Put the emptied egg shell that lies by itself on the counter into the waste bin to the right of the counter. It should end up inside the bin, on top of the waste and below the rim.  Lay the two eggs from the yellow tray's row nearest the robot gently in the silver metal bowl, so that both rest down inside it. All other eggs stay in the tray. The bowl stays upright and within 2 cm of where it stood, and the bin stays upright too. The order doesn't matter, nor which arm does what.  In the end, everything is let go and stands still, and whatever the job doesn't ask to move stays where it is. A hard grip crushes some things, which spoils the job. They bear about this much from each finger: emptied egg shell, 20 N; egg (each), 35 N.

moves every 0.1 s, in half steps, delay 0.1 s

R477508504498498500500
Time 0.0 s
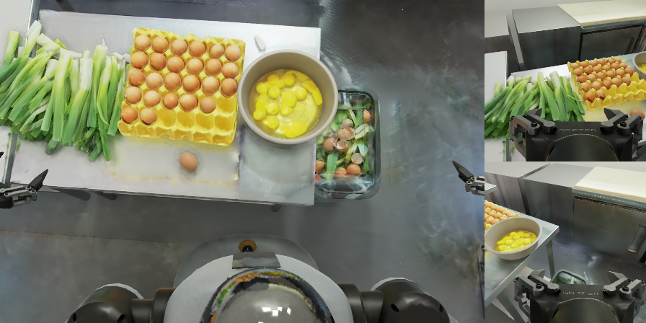C578 R621740308465558574592503540102e622699167 L393739301526561575595497469102e398702162

R455518510498496500500
R415532516496492499495e518470512
R392540522494490499494e528458522
R372548518492486498492
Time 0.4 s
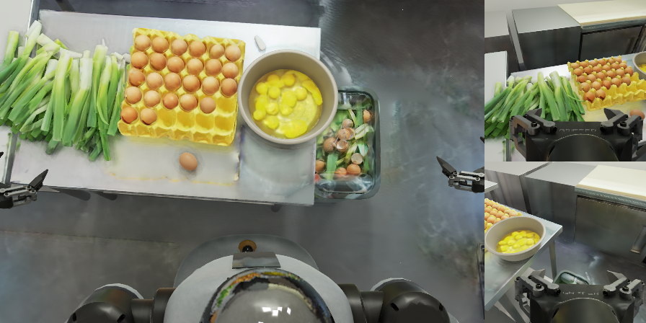C578 R608745312465560572591503542098e626696171 L393739301526561575595497469102e398702162

R370550520494486499495
R368548519494484501494e554474566
R368546519494486501500e565466586
R369550511492486498494
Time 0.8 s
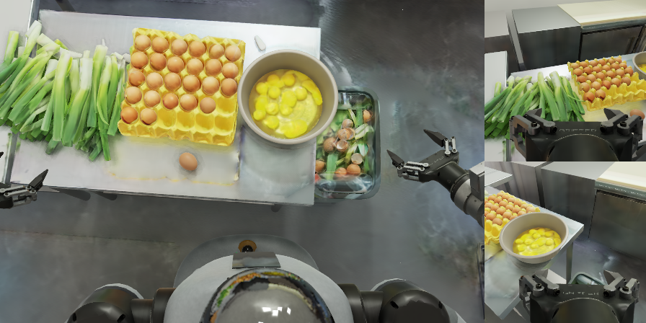C578 R584755317461563567587503549091e636692183 L393739301526561575595497469102e398702162

R366548507492486498500
R367544505494486499494
R366542498494486499500e552474663
R367544493494486499494e539470685
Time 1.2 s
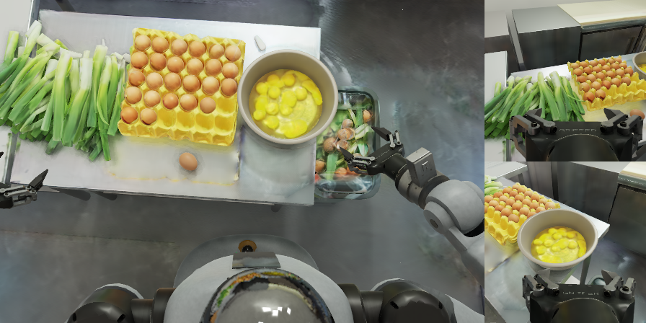C578 R562763320457566562584503554086e646689206 L393739301526561575595497469102e398702162

R366546486492486498500
R369546481492488498494
R368542476494488499500
R367544470494488499494
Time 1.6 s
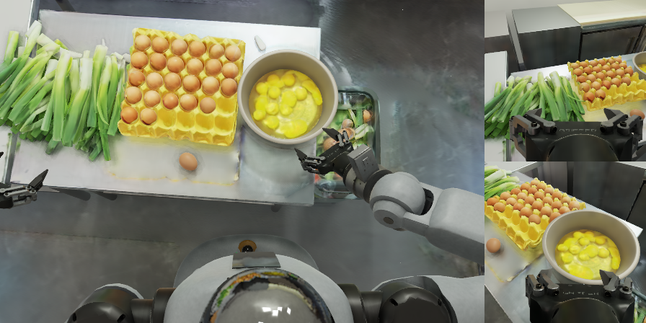C578 R536771320454568558581505558079e647684248 L393739301526561575595497469102e398702162

R369542471496488499500
R373538471496490499494e380516689
R374538469496490499500e359516670
R375538470496488497494
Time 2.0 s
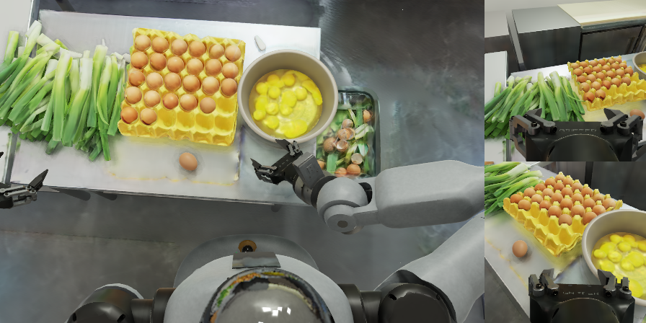C578 R507779314451570553577506563072e625689289 L393739301526561575595497469102e398702162

R377538470496492497500
R387530476498494500495e359532585
R395528475498494500500e367514566
R419524486500494498500
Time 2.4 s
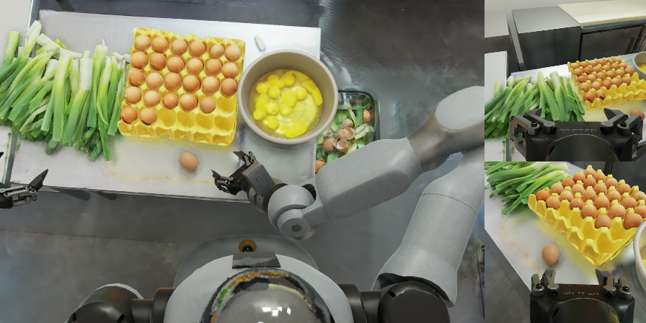C578 R487785309450572549575507566067e601695308 L393739301526561575595497469102e398702162

R431520487498496500500
R452514493e426486522
R463510493500498500500e433470522
R482506500
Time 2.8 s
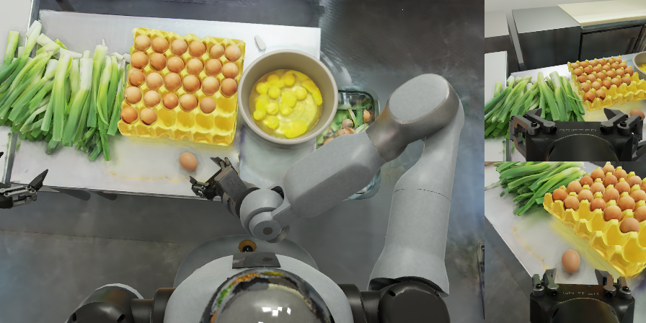C578 R474789306449572547573508568066e584696314 L393739301526561575595497469102e398702162

R496504499
hold
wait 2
R492520511494492499495
R480538521492486498495
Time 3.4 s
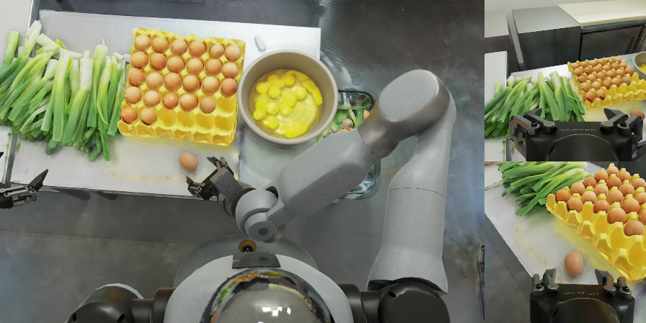C578 R472790305448573545571508570065e580694315 L393739301526561575595497469102e398702162

R483542537496492497492e483488505
R482542531498496498494e470494506
R479534524500498498493
R482532519500500500495
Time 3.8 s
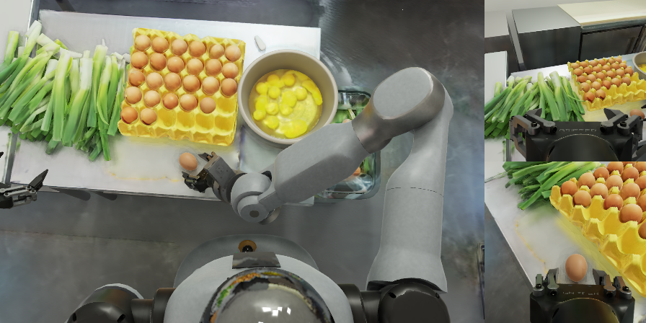C578 R468797310446574540567510574057e577692316 L393739301526561575595497469102e398702162

R488524510500500500495
R494516509
R495508505500500500492e483492503
R497506504500500500492e483490503
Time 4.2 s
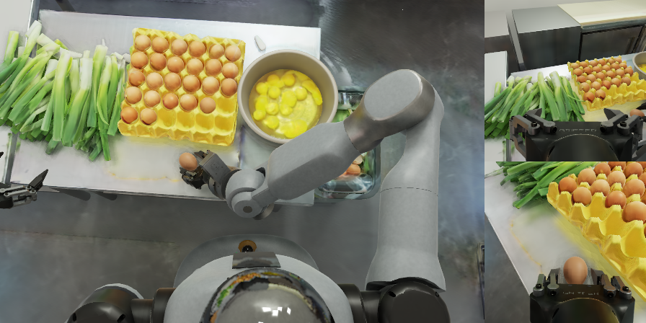C578 R465802312446574539567510573050e574694316 L393739301526561575595497469102e398702162

R499502504500500498492
R500502502500500500492
R498500502502500500492
R500500502500500500492
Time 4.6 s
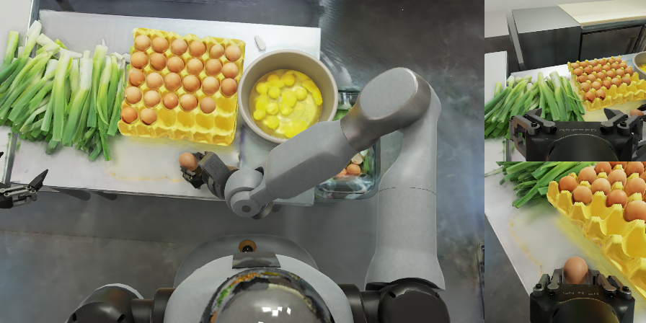C578 R465802313446574540567509573039e573693316 L393739301526561575595497469102e398702162

R500502500500500500492
R500500500500500500494
hold
hold
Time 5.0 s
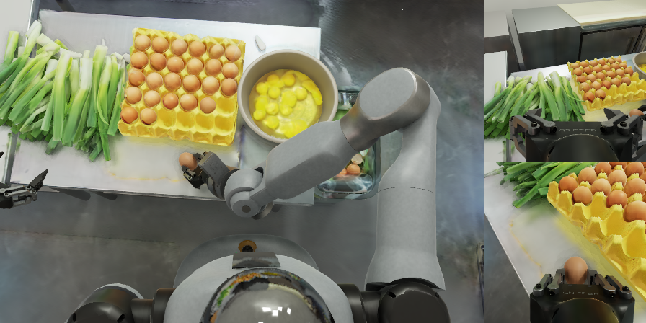C578 R465802313446575539567510573035e574692316 L393739301526561575595497469102e398702162

hold
R500470498500500500507
R503440496
R530416492504498503500
R563414488503496505500
R603446485505494505500
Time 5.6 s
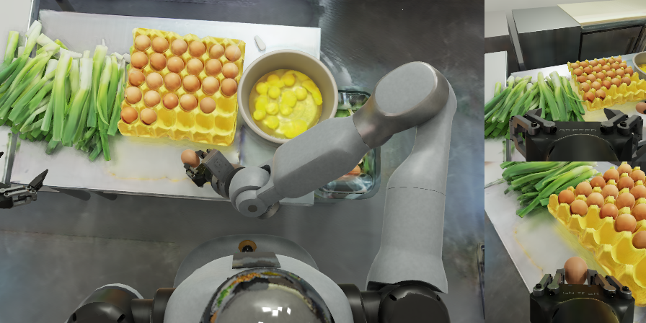C578 R472788312445573540567509574035e583684314 L393739301526561575595497469102e398702162

R627480486507492505500
R642502481503494505500
R642500483503496505500
R642500485503496505500
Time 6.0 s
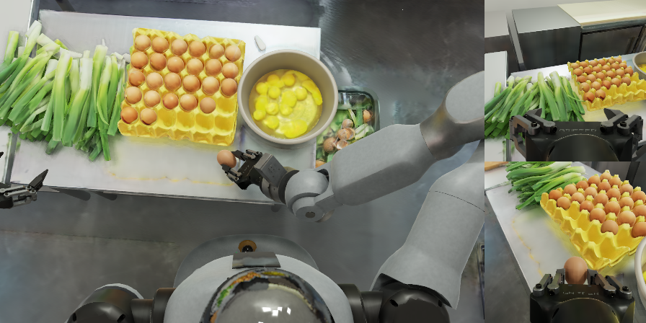C578 R498785310439568541561508579035e609674302 L393739301526561575595497469102e398702162

R641498487505496505500e642470377
R640498491505498505500e638474354
R640500491503498505500
R642498495505498505500
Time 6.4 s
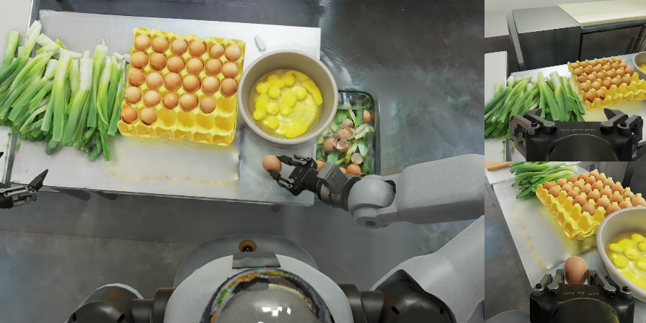C578 R525784306433564539556508583035e634668276 L393739301526561575595497469102e398702162

R644498502507498505500
R642498501507498505500e547478352
R642498503509498504500e515458413
R642500505509500504500
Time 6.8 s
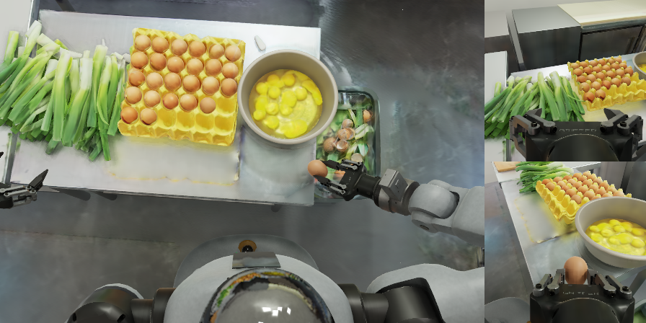C578 R552783305428557540552507585035e644661251 L393739301526561575595497469102e398702162

R647508500506498501500
R644532504502504500500
R639550511500510498500e521538457
R610582519494524497500e533580437
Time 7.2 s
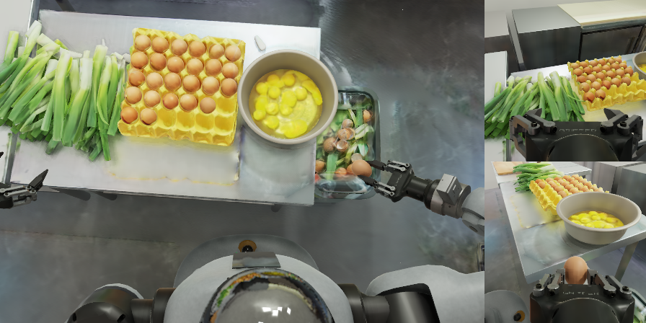C578 R579788305427555541553506585035e645661245 L393739301526561575595497469102e398702162

R585602537493534495500
R543616541489540494500
R518622544487542493500
R496618544489542496500
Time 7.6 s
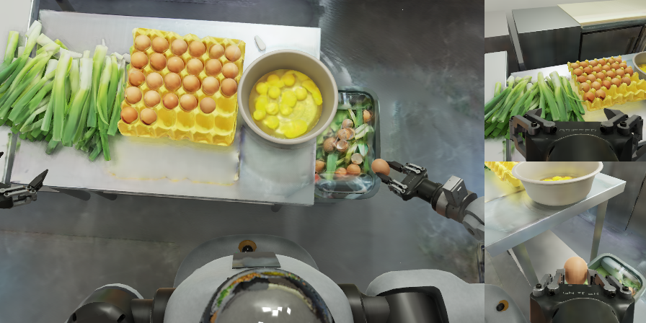C578 R591809311442563552571508569035e649681233 L393739301526561575595497469102e398702162

R492618551489544494500
R489616555489546494500
R488616553489546494500e428674453
R487622546489544496500e412664473
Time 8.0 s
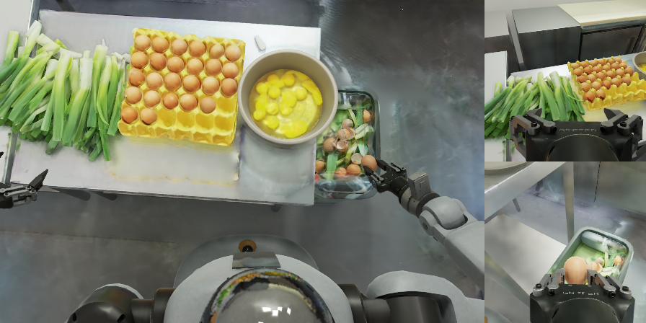C578 R591835319465572560590508542035e642716217 L393739301526561575595497469102e398702162

R489620549489544496500
R493624548487542493500
R487624544487540493500
R490618539489532496500
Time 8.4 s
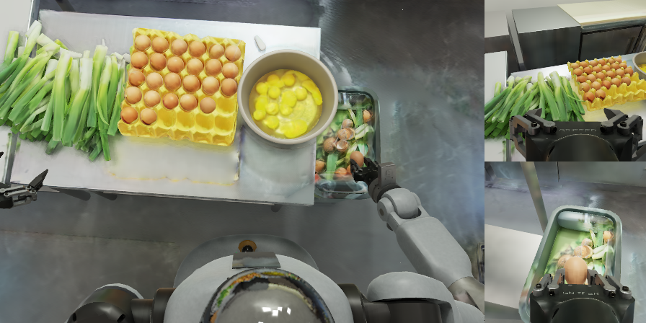C578 R589861329488578561599506511035e624745217 L393739301526561575595497469102e398702162

R493610535493522497500e401580548
R504596529496514497500e419558548
R502586523498508500500
R509570518
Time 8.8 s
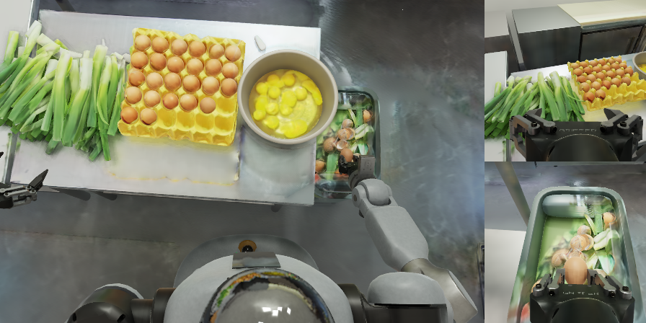C578 R588883336498581559600504497035e605760227 L393739301526561575595497469102e398702162

R504560513
R504544509
R503532507
R501516504
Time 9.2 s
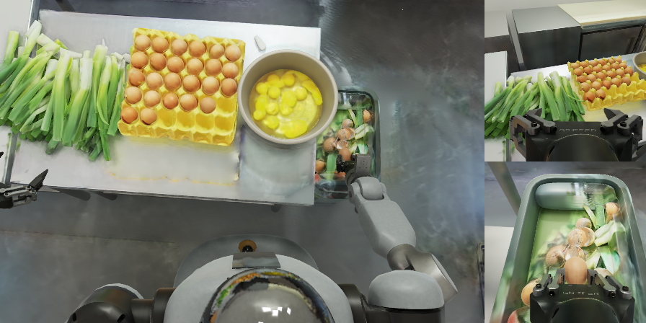C578 R588893338499581558600504496035e599764235 L393739301526561575595497469102e398702162

R500504502
hold
hold
R493498503500500500515
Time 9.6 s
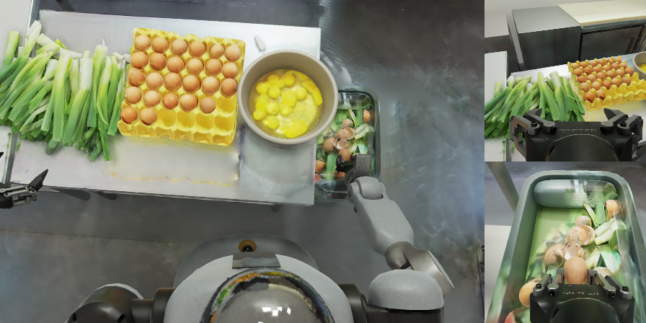C578 R589894338499582558600504496035e598764236 L393739301526561575595497469102e398702162

R489498506500500500515
R489498506500500502511
R493498505
R497498504
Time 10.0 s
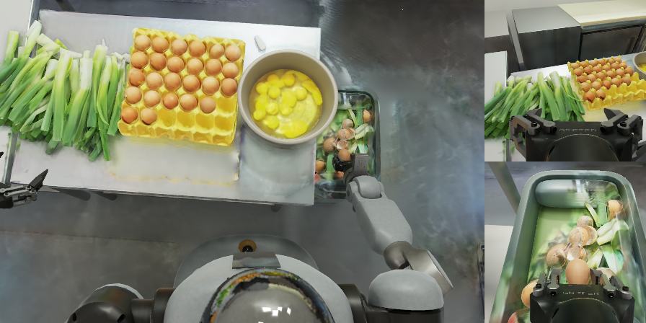C578 R587894338499582558600504496049e598764236 L393739301526561575595497469102e398702162

hold
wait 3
R499476494 L510514512495512507500
R501452486 L520528524491524517500
R503420476 L530542536487536524490e422428566
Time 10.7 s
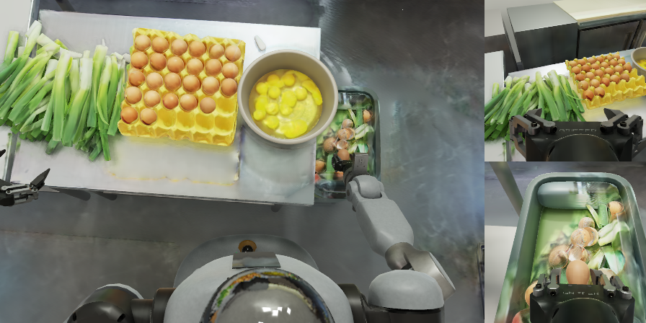C578 R587889337499582557600504496049e601762231 L395741304528565570592502461102e392698168

R500398469 L533550541483542527490e413422589
R494386466 L532552545480542531486
R495384462 L532550545482542531492
R496388458504498501509e542456422 L536550546482544529489
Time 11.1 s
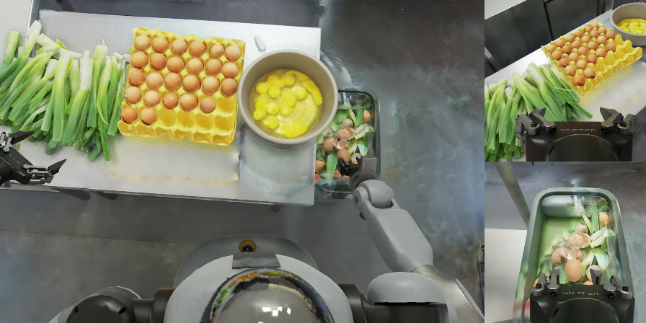C578 R587869329499582557600504496049e611755217 L402752313532580551574513434087e376687188

R496392456504498501509e538452428 L538550548482544529492
R496404458502500500509 L539548550482542529488e460500643
R499414465500498498505 L543548551482542529491e473504650
R497430471500498500505 L551546555484542530487
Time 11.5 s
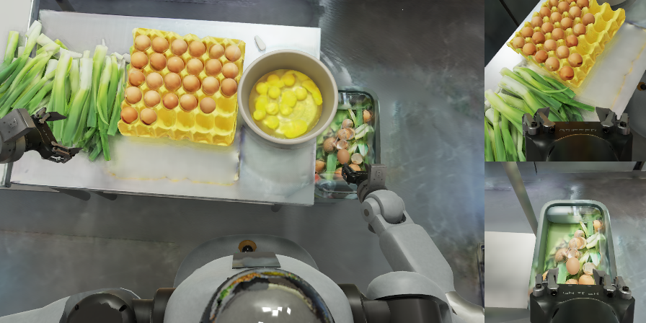C578 R587852322499582558600504496059e618747206 L409761321527591532549516414076e367685214

R498442477 L552548555482542529491
R501460482e532464494 L555550553483542527487
R500470488e534466505 L552548555483540527491
R502484492 L544542545485534524489e544470641
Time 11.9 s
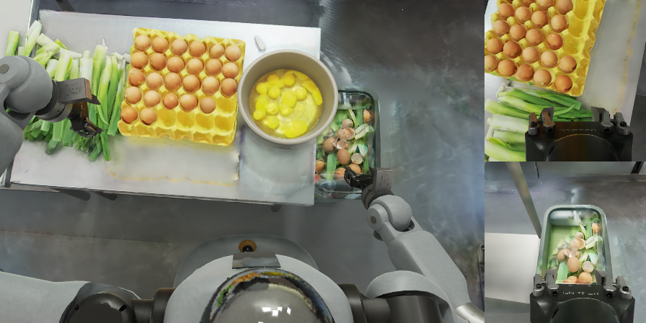C578 R587841318499582558600505496063e623741202 L420770333514598514516512402062e368683247

R499496496 L537536540488528520493e549462617
L517522530491518517494
Re518488514 L514514521494512511500
Re518488514 L502508513499504506500
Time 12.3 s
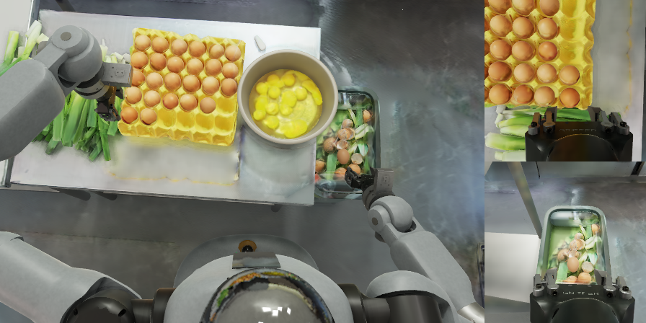C578 R587840317498582558600505496063e626738203 L428777341502600504495504400052e377679269

L499504504e506488509
L496502499e502490502
hold
hold
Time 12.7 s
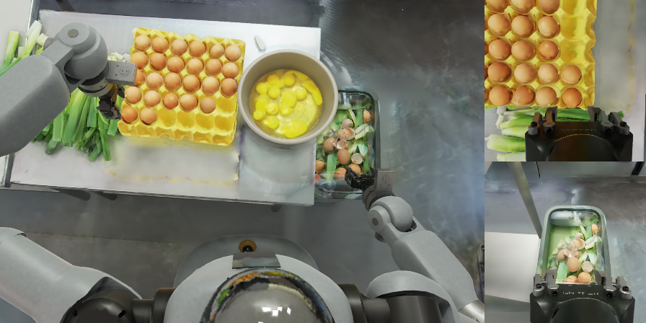C578 R587840317498582558600504497063e627737204 L428777341501600504495504400052e378677271

hold
hold
hold
hold
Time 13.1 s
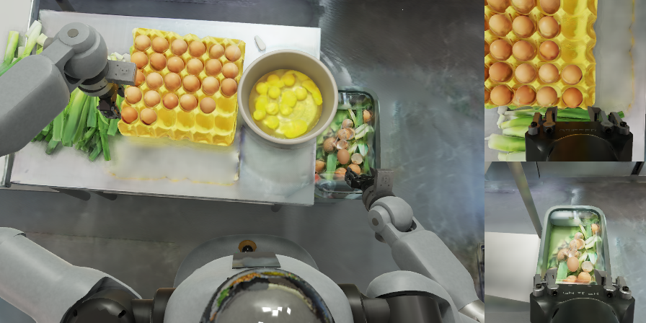C578 R587840317498582558600504497063e627737204 L428777341501600504494504400052e378678272

hold
L504520499
L509542496
L508554491
L503550494e509500516
L500540498e509494514
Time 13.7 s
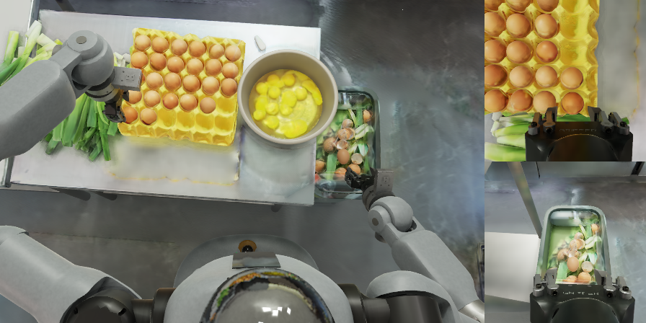C578 R587840317498582558600504497063e627737204 L429785341501600505494505400052e379679273

L496532499
L498524502
L498522498
L500514498498500500494
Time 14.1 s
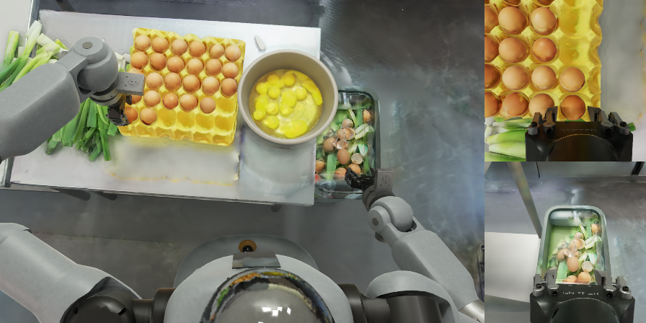C578 R587840317498582558600504497063e628737204 L429791341501600505494505400052e380679275

L500510498498500500494e507488507
L500506500500500500488e505488505
L495500503500500500489
L498500500500500500493
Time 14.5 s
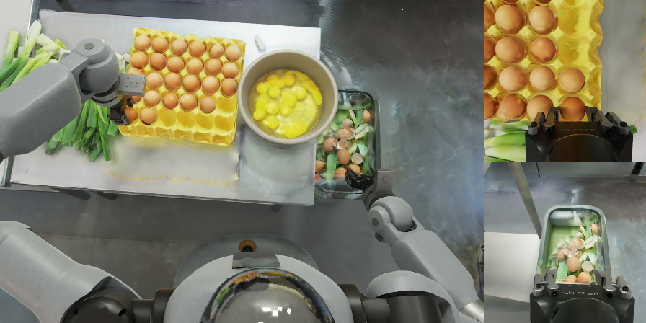C578 R587840317498582558600504497063e628737204 L429792340501600504494504400044e381678276

L498500500500500500494
L498500500500500500494
L498500500500500500504
L500470500
L500440500
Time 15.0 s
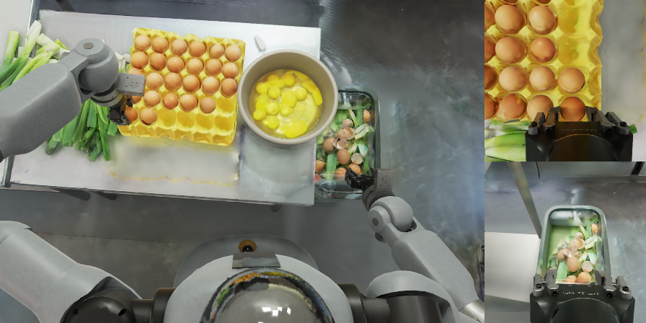C578 R587840317498582558600504497063e627737204 L429791340501600504494504400044e381677276

L518408503500502498500
L538388503501502494500
L586418507501504486500
L622460503498504481500e529476538
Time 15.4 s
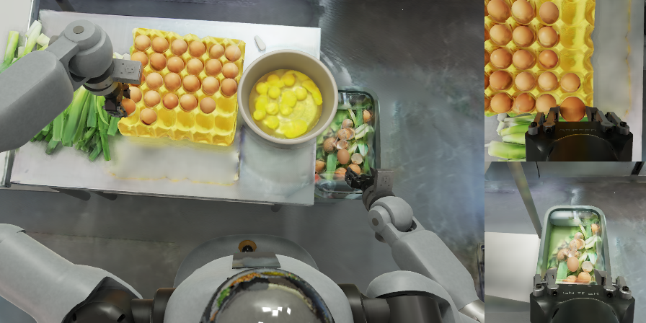C578 R587840317498582558600504497063e627737204 L434774341504600503494503400044e381672275

L635488498496506481500e541484551
L630494503498506481500
L634496504496506479500
L634498504496504479500
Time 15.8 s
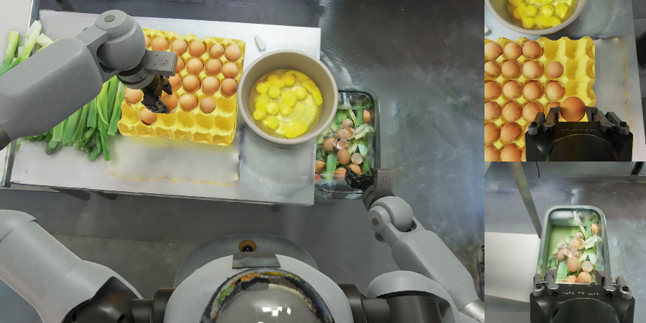C578 R587840317498582558600504497063e628737204 L465770341521598499490501400044e389671285

L633496506498504479500
L634496504496504481500e553504551
L634496504496504481500e560500550
L629496507498504481500
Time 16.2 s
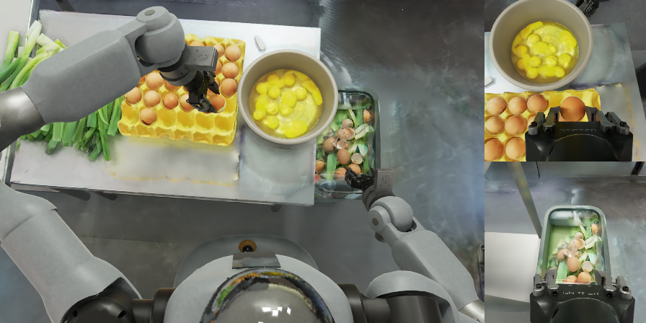C578 R587840317498582558600504497063e628737204 L493769341535594496488501401044e400674295

L629496505496504479500
L634496504496504477500
L631512505496504479500e571516542
L628528504496504479500e579516542
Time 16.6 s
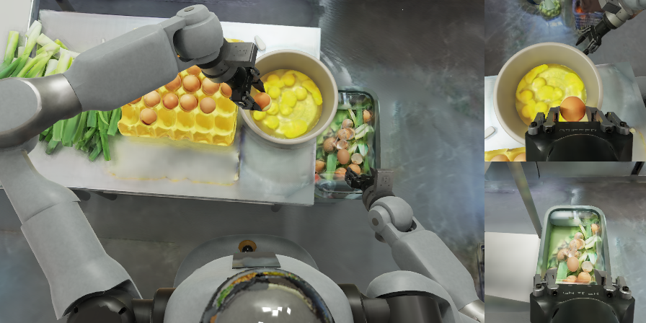C578 R587840317498582558600504497063e628737204 L518769342547588493485500401044e410678303

L593562506499502485500
L566584505498500489500
L543590500495500493500
L530580504497500493500e544528515
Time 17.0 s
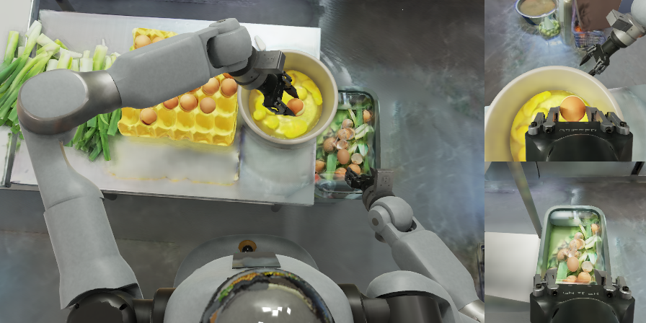C578 R587840317498582558600504497063e628737204 L536782342556582490483500401044e423685309

L517566505e539510512
L509558504
L507538503
L502532500
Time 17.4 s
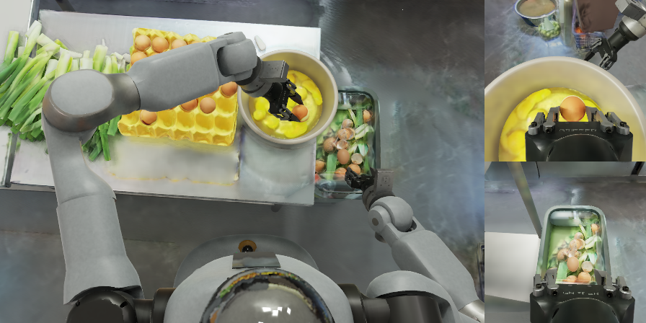C578 R587840317498582558600504497063e628737204 L540794342558581490483500401044e430690311

L502514502e513492505
L504504499e511486504
hold
L504498501
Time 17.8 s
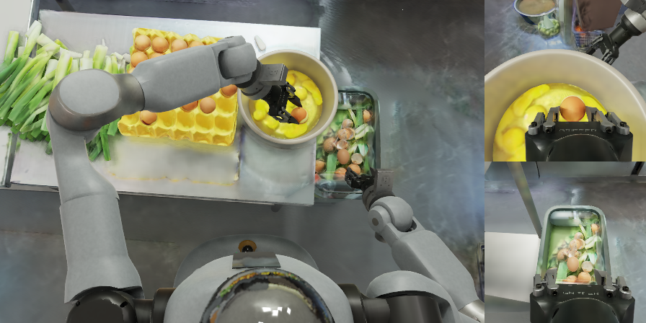C578 R587840317498582558600504497063e628737204 L540798342557581490483500401044e432690312

hold
hold
L502496500500500498515
L502496500500500498515
L500498500500500500512
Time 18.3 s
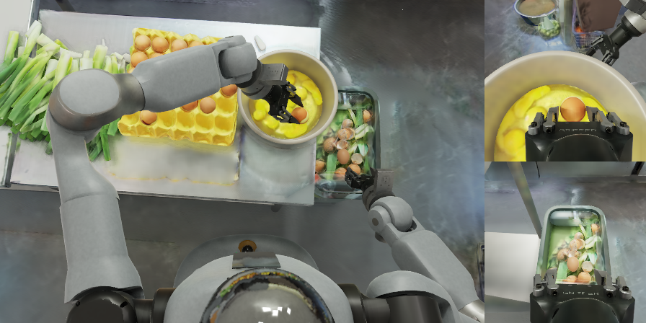C578 R587840317498582558600504497063e628737204 L540797343558581490483500401055e432689312

Le506488503
Le506488503
hold
hold
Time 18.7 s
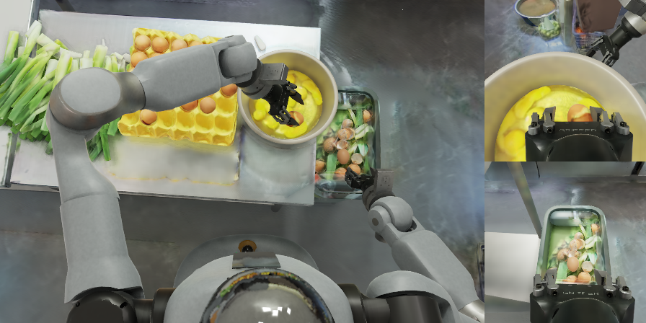C578 R587840317498582558600504497063e628737204 L540797343558581490483500401058e432688312

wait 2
L494472499
L489444502
L469422504498486502500
L449416498497470504500
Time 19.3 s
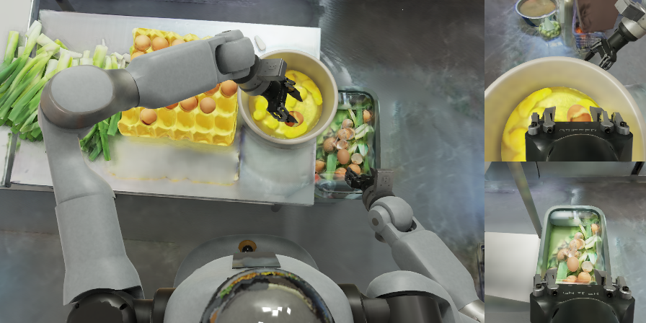C578 R587840317498582558600504497063e628737204 L538790343558581491486499401058e428684311

L431438489497458506500e410440462
L427458478495452505500e413450455
L410482472494450509500
L401488473494450509500
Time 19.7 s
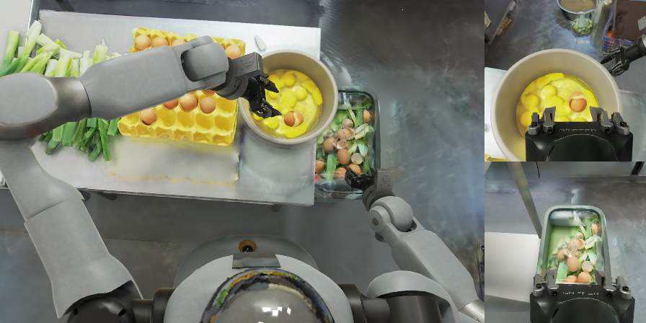C578 R587840317498582558600504497063e628737204 L519778344553584511525497403058e408673301

L397490472493450507500
L393492475495450507500e427468435
L387498476495450507500e437462435
L380502477497450507500
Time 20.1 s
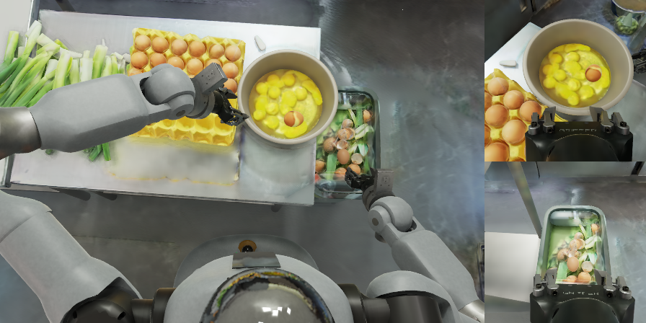C578 R587840317498582558600504497063e628737204 L499777341542587525557496418058e393671289

L378506478494448509500
L382504477495448507500e452482432
L383502481495448507500e460478433
L379504481494448509500
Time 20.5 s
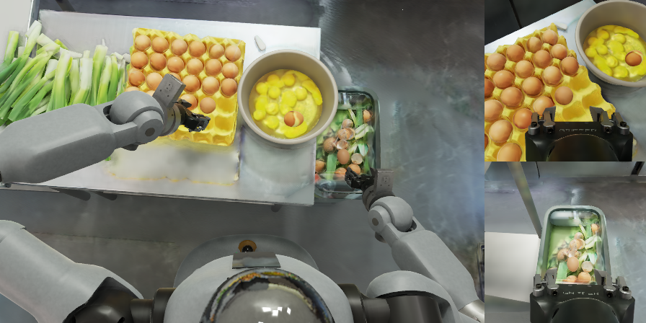C578 R587840317498582558600504497063e628737204 L474778338525590535585497447058e381668274

L391502485497454507496
L403502485497458506500
L421502489497464506500e483496462
L434502491497470504500e489492471
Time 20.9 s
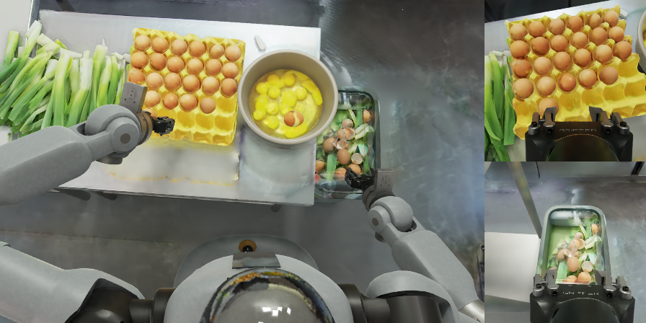C578 R587840317498582558600504497063e628737204 L450778334506592538598502481055e374669261

L452500495497480504500
L464502495498484502500
L482500500500492500500
L492500500
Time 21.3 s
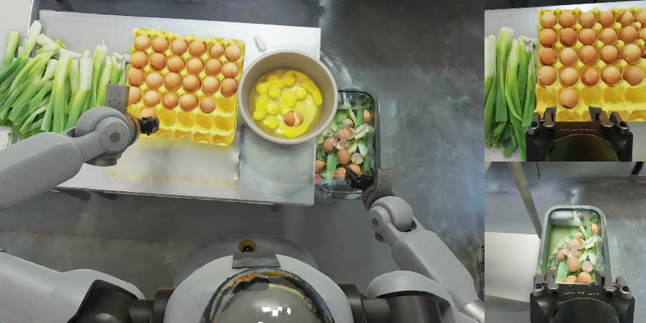C578 R587840317498582558600504497063e628737204 L443779334500593537600503492055e373668258

hold
hold
hold
L498520512
L498542522
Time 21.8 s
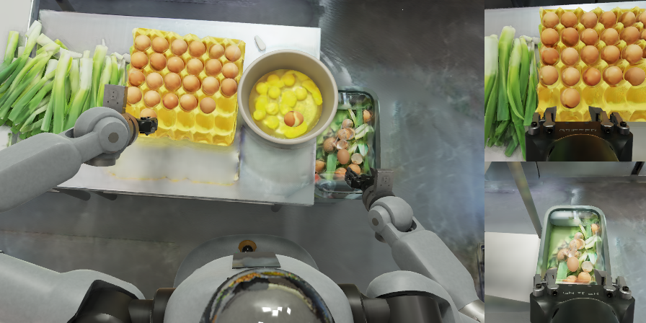C578 R587840317498582558600504497063e628737204 L442779334500593537600503492055e373669258

L494552521
L494550519
L497542516
L498536512
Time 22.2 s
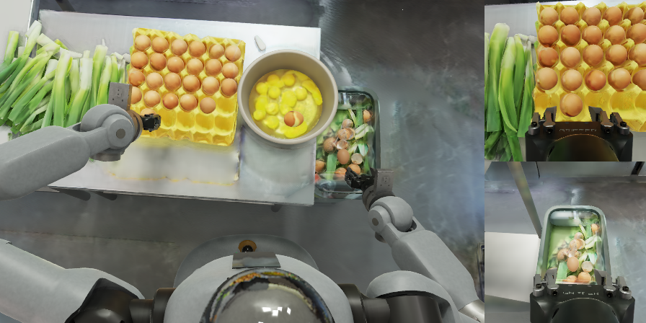C578 R587840317498582558600504497063e628737204 L442789339500593537600503492055e376669265

L498526510
L497520507
L497514506500498502494
L497510504500498502494
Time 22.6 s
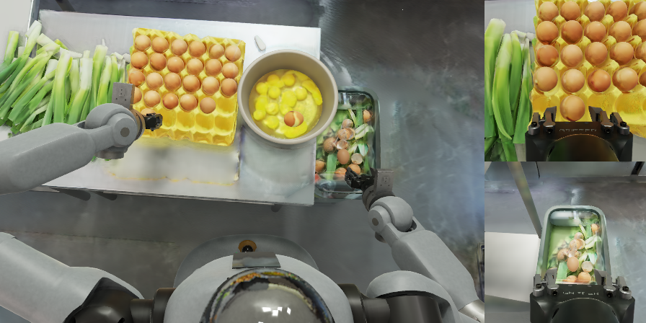C578 R587840317498582558600504497063e628737204 L442793340500593537600503493054e377670269

L500504502500500500488
L500502502500500500488
L498502500500500500489
L498502500500500500493
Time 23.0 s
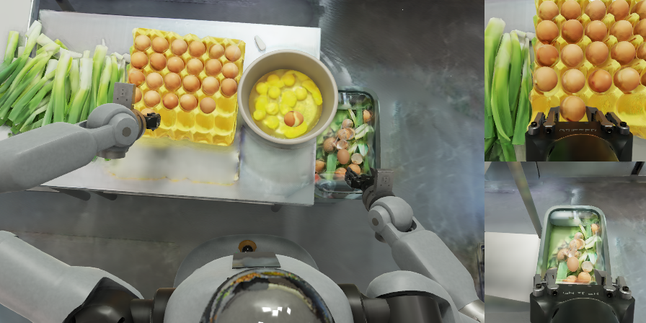C578 R587840317498582558600504497063e628737204 L442793340500593537600503493044e378670269

L498502500500500500494
L498472500500500500494
L498442500500500500504
L507402503
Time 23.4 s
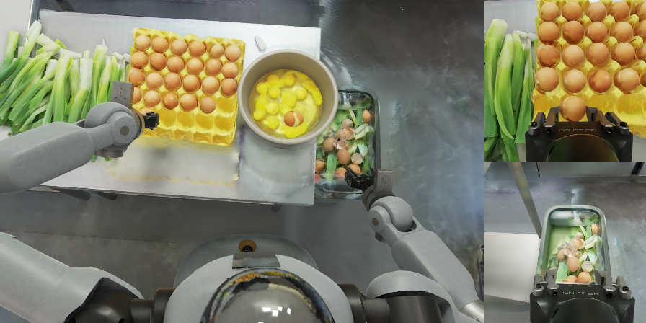C578 R587840317498582558600504497063e628737204 L441790340499593536600503493044e377669268

L517376505
L561390520511506496500
L598418529515510495500
L624462524515514497500
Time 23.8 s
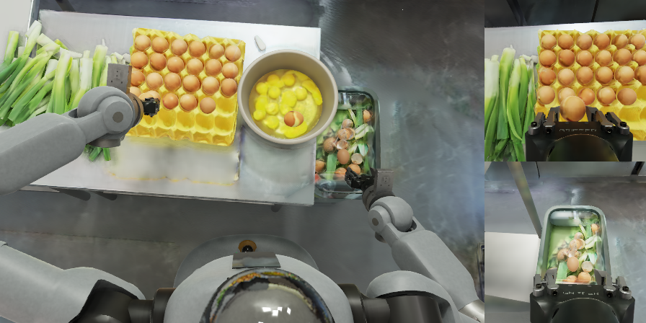C578 R587840317498582558600504497063e628737204 L452768343502591541600502491044e379663267

L630486533517514497500
L634506526515514497500
L633506530515512495500
L630506533515512495500
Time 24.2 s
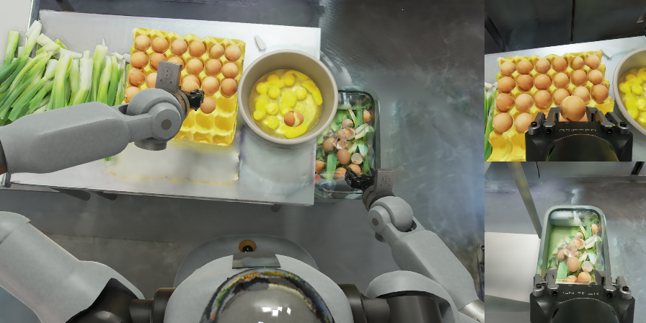C578 R587840317498582558600504497063e628737204 L479767350509585551598501482044e393660285

L628504535517512495500
L627504537517512495500
L628506535515512495500
L625520537517512495500
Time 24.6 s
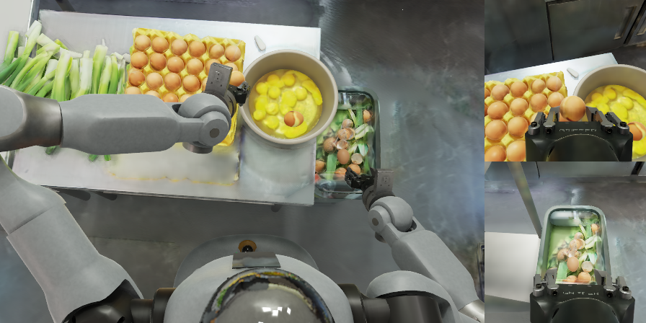C578 R587840317498582558600504497063e628737204 L502768356516579559597500474044e409662299

L621534536517512497500
L589566525511508498500
L563582522509504498500e561576532
L532592514506502499500e543574521
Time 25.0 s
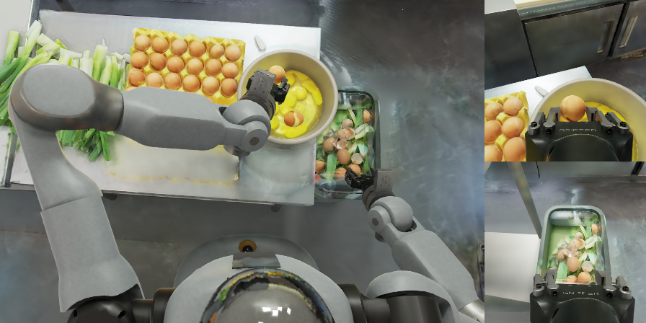C578 R587840317498582558600504497063e628737204 L526779363523571566594501467044e428673310

L521584508
L509568508502500500500
L507556505
L503540505
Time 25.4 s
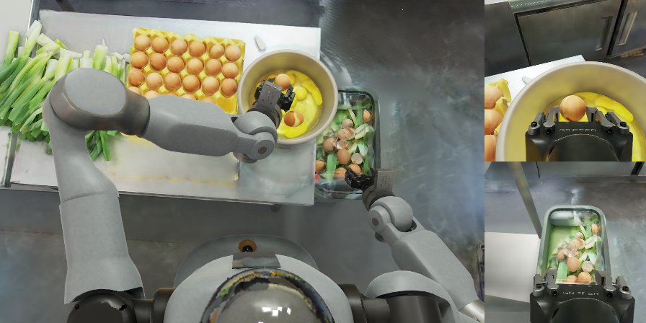C578 R587840317498582558600504497063e628737204 L529793364524570567594501466044e434684312

L502528502
L502514502
L500506500e508494502
Le506490501
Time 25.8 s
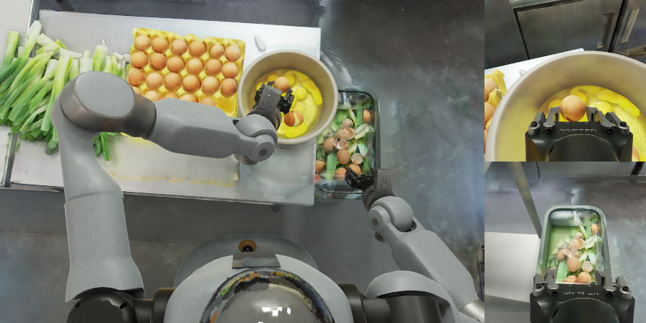C578 R587840317498582558600504497063e628737204 L529798364523570567594501466044e436687313

hold
hold
hold
L500498500500502500514
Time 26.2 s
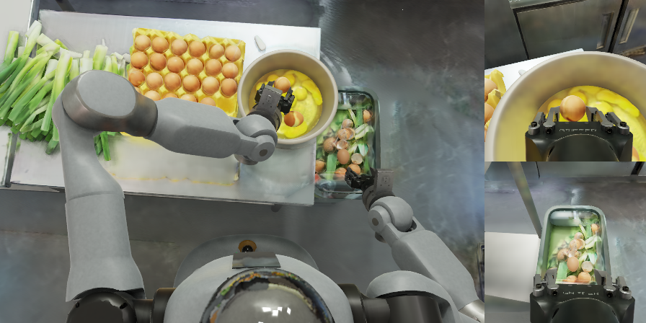C578 R587840317498582558600504497063e628737204 L529798364523570567594501466044e437686313

L500496500500502500514
L499464496500500500511
L496436491
L484400487500502498505
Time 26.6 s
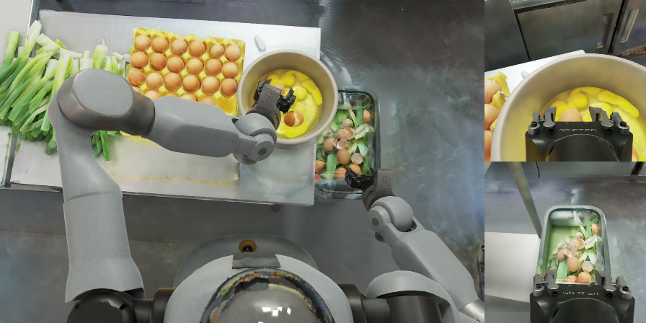C578 R587840317498582558600504497063e628737204 L528792364523570567594501466056e433681312

L465384479500502498505
L456388477500502498509
L454404475500502498507
L457424479500502500508
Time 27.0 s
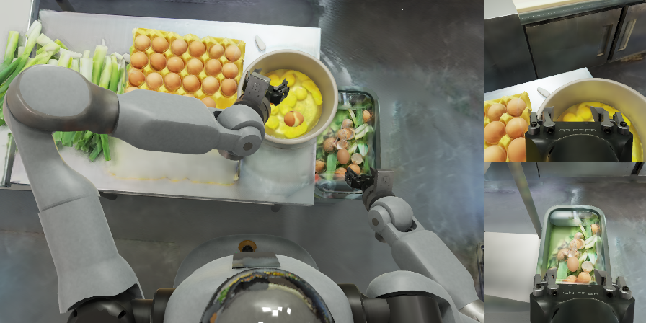C578 R587840317498582558600504497063e628737204 L519770361524570568594501466065e422668307

L467436483500502500505
L478454488500502500505
L486468489
L495484493e482502490
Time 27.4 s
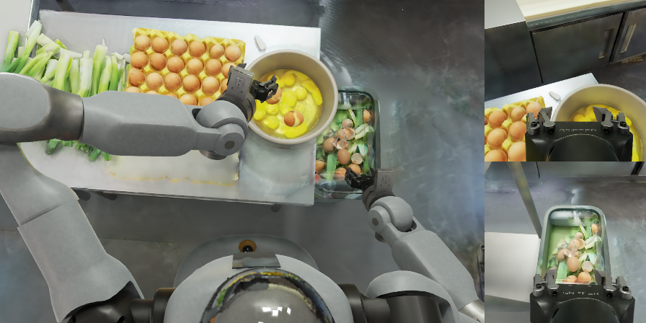C578 R587840317498582558600504497063e628737204 L513760359523570568594502466071e414661302

L501494496e491508496
L503500496
L501500496
hold
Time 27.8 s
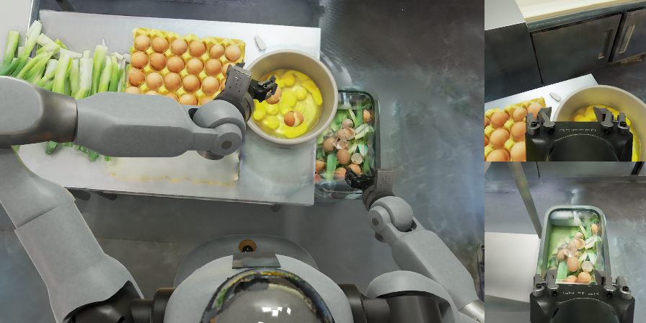C578 R587840317498582558600504497063e628737204 L513759359524570568594501465071e412661301

hold
hold
hold
hold
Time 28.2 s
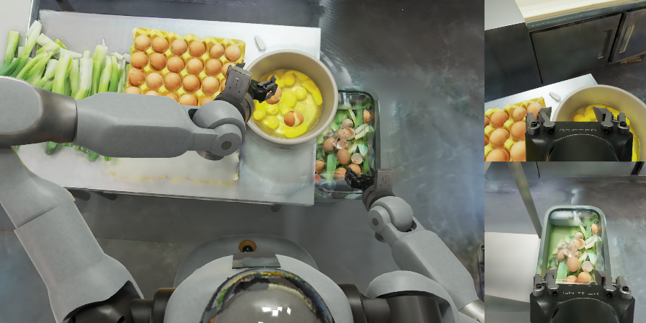C578 R587840317498582558600504497063e628737204 L513759359524570567594501465071e412661301

hold
hold
hold
hold
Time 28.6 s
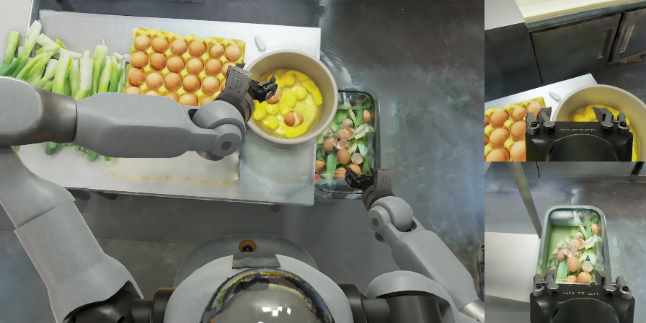C578 R587840317498582558600504497063e628737204 L513759359524570567594501465071e412661301

hold
hold
hold
hold
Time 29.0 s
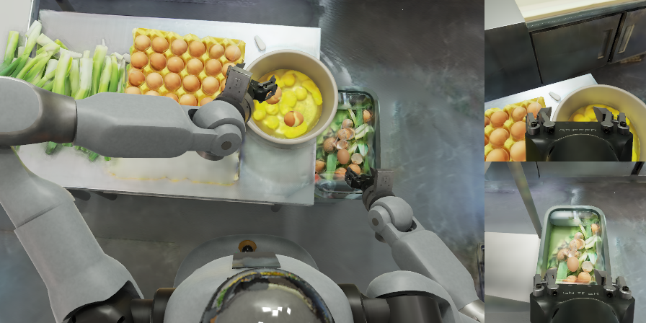C578 R587840317498582558600504497063e628737204 L513759359524570567594501465071e412661301

done
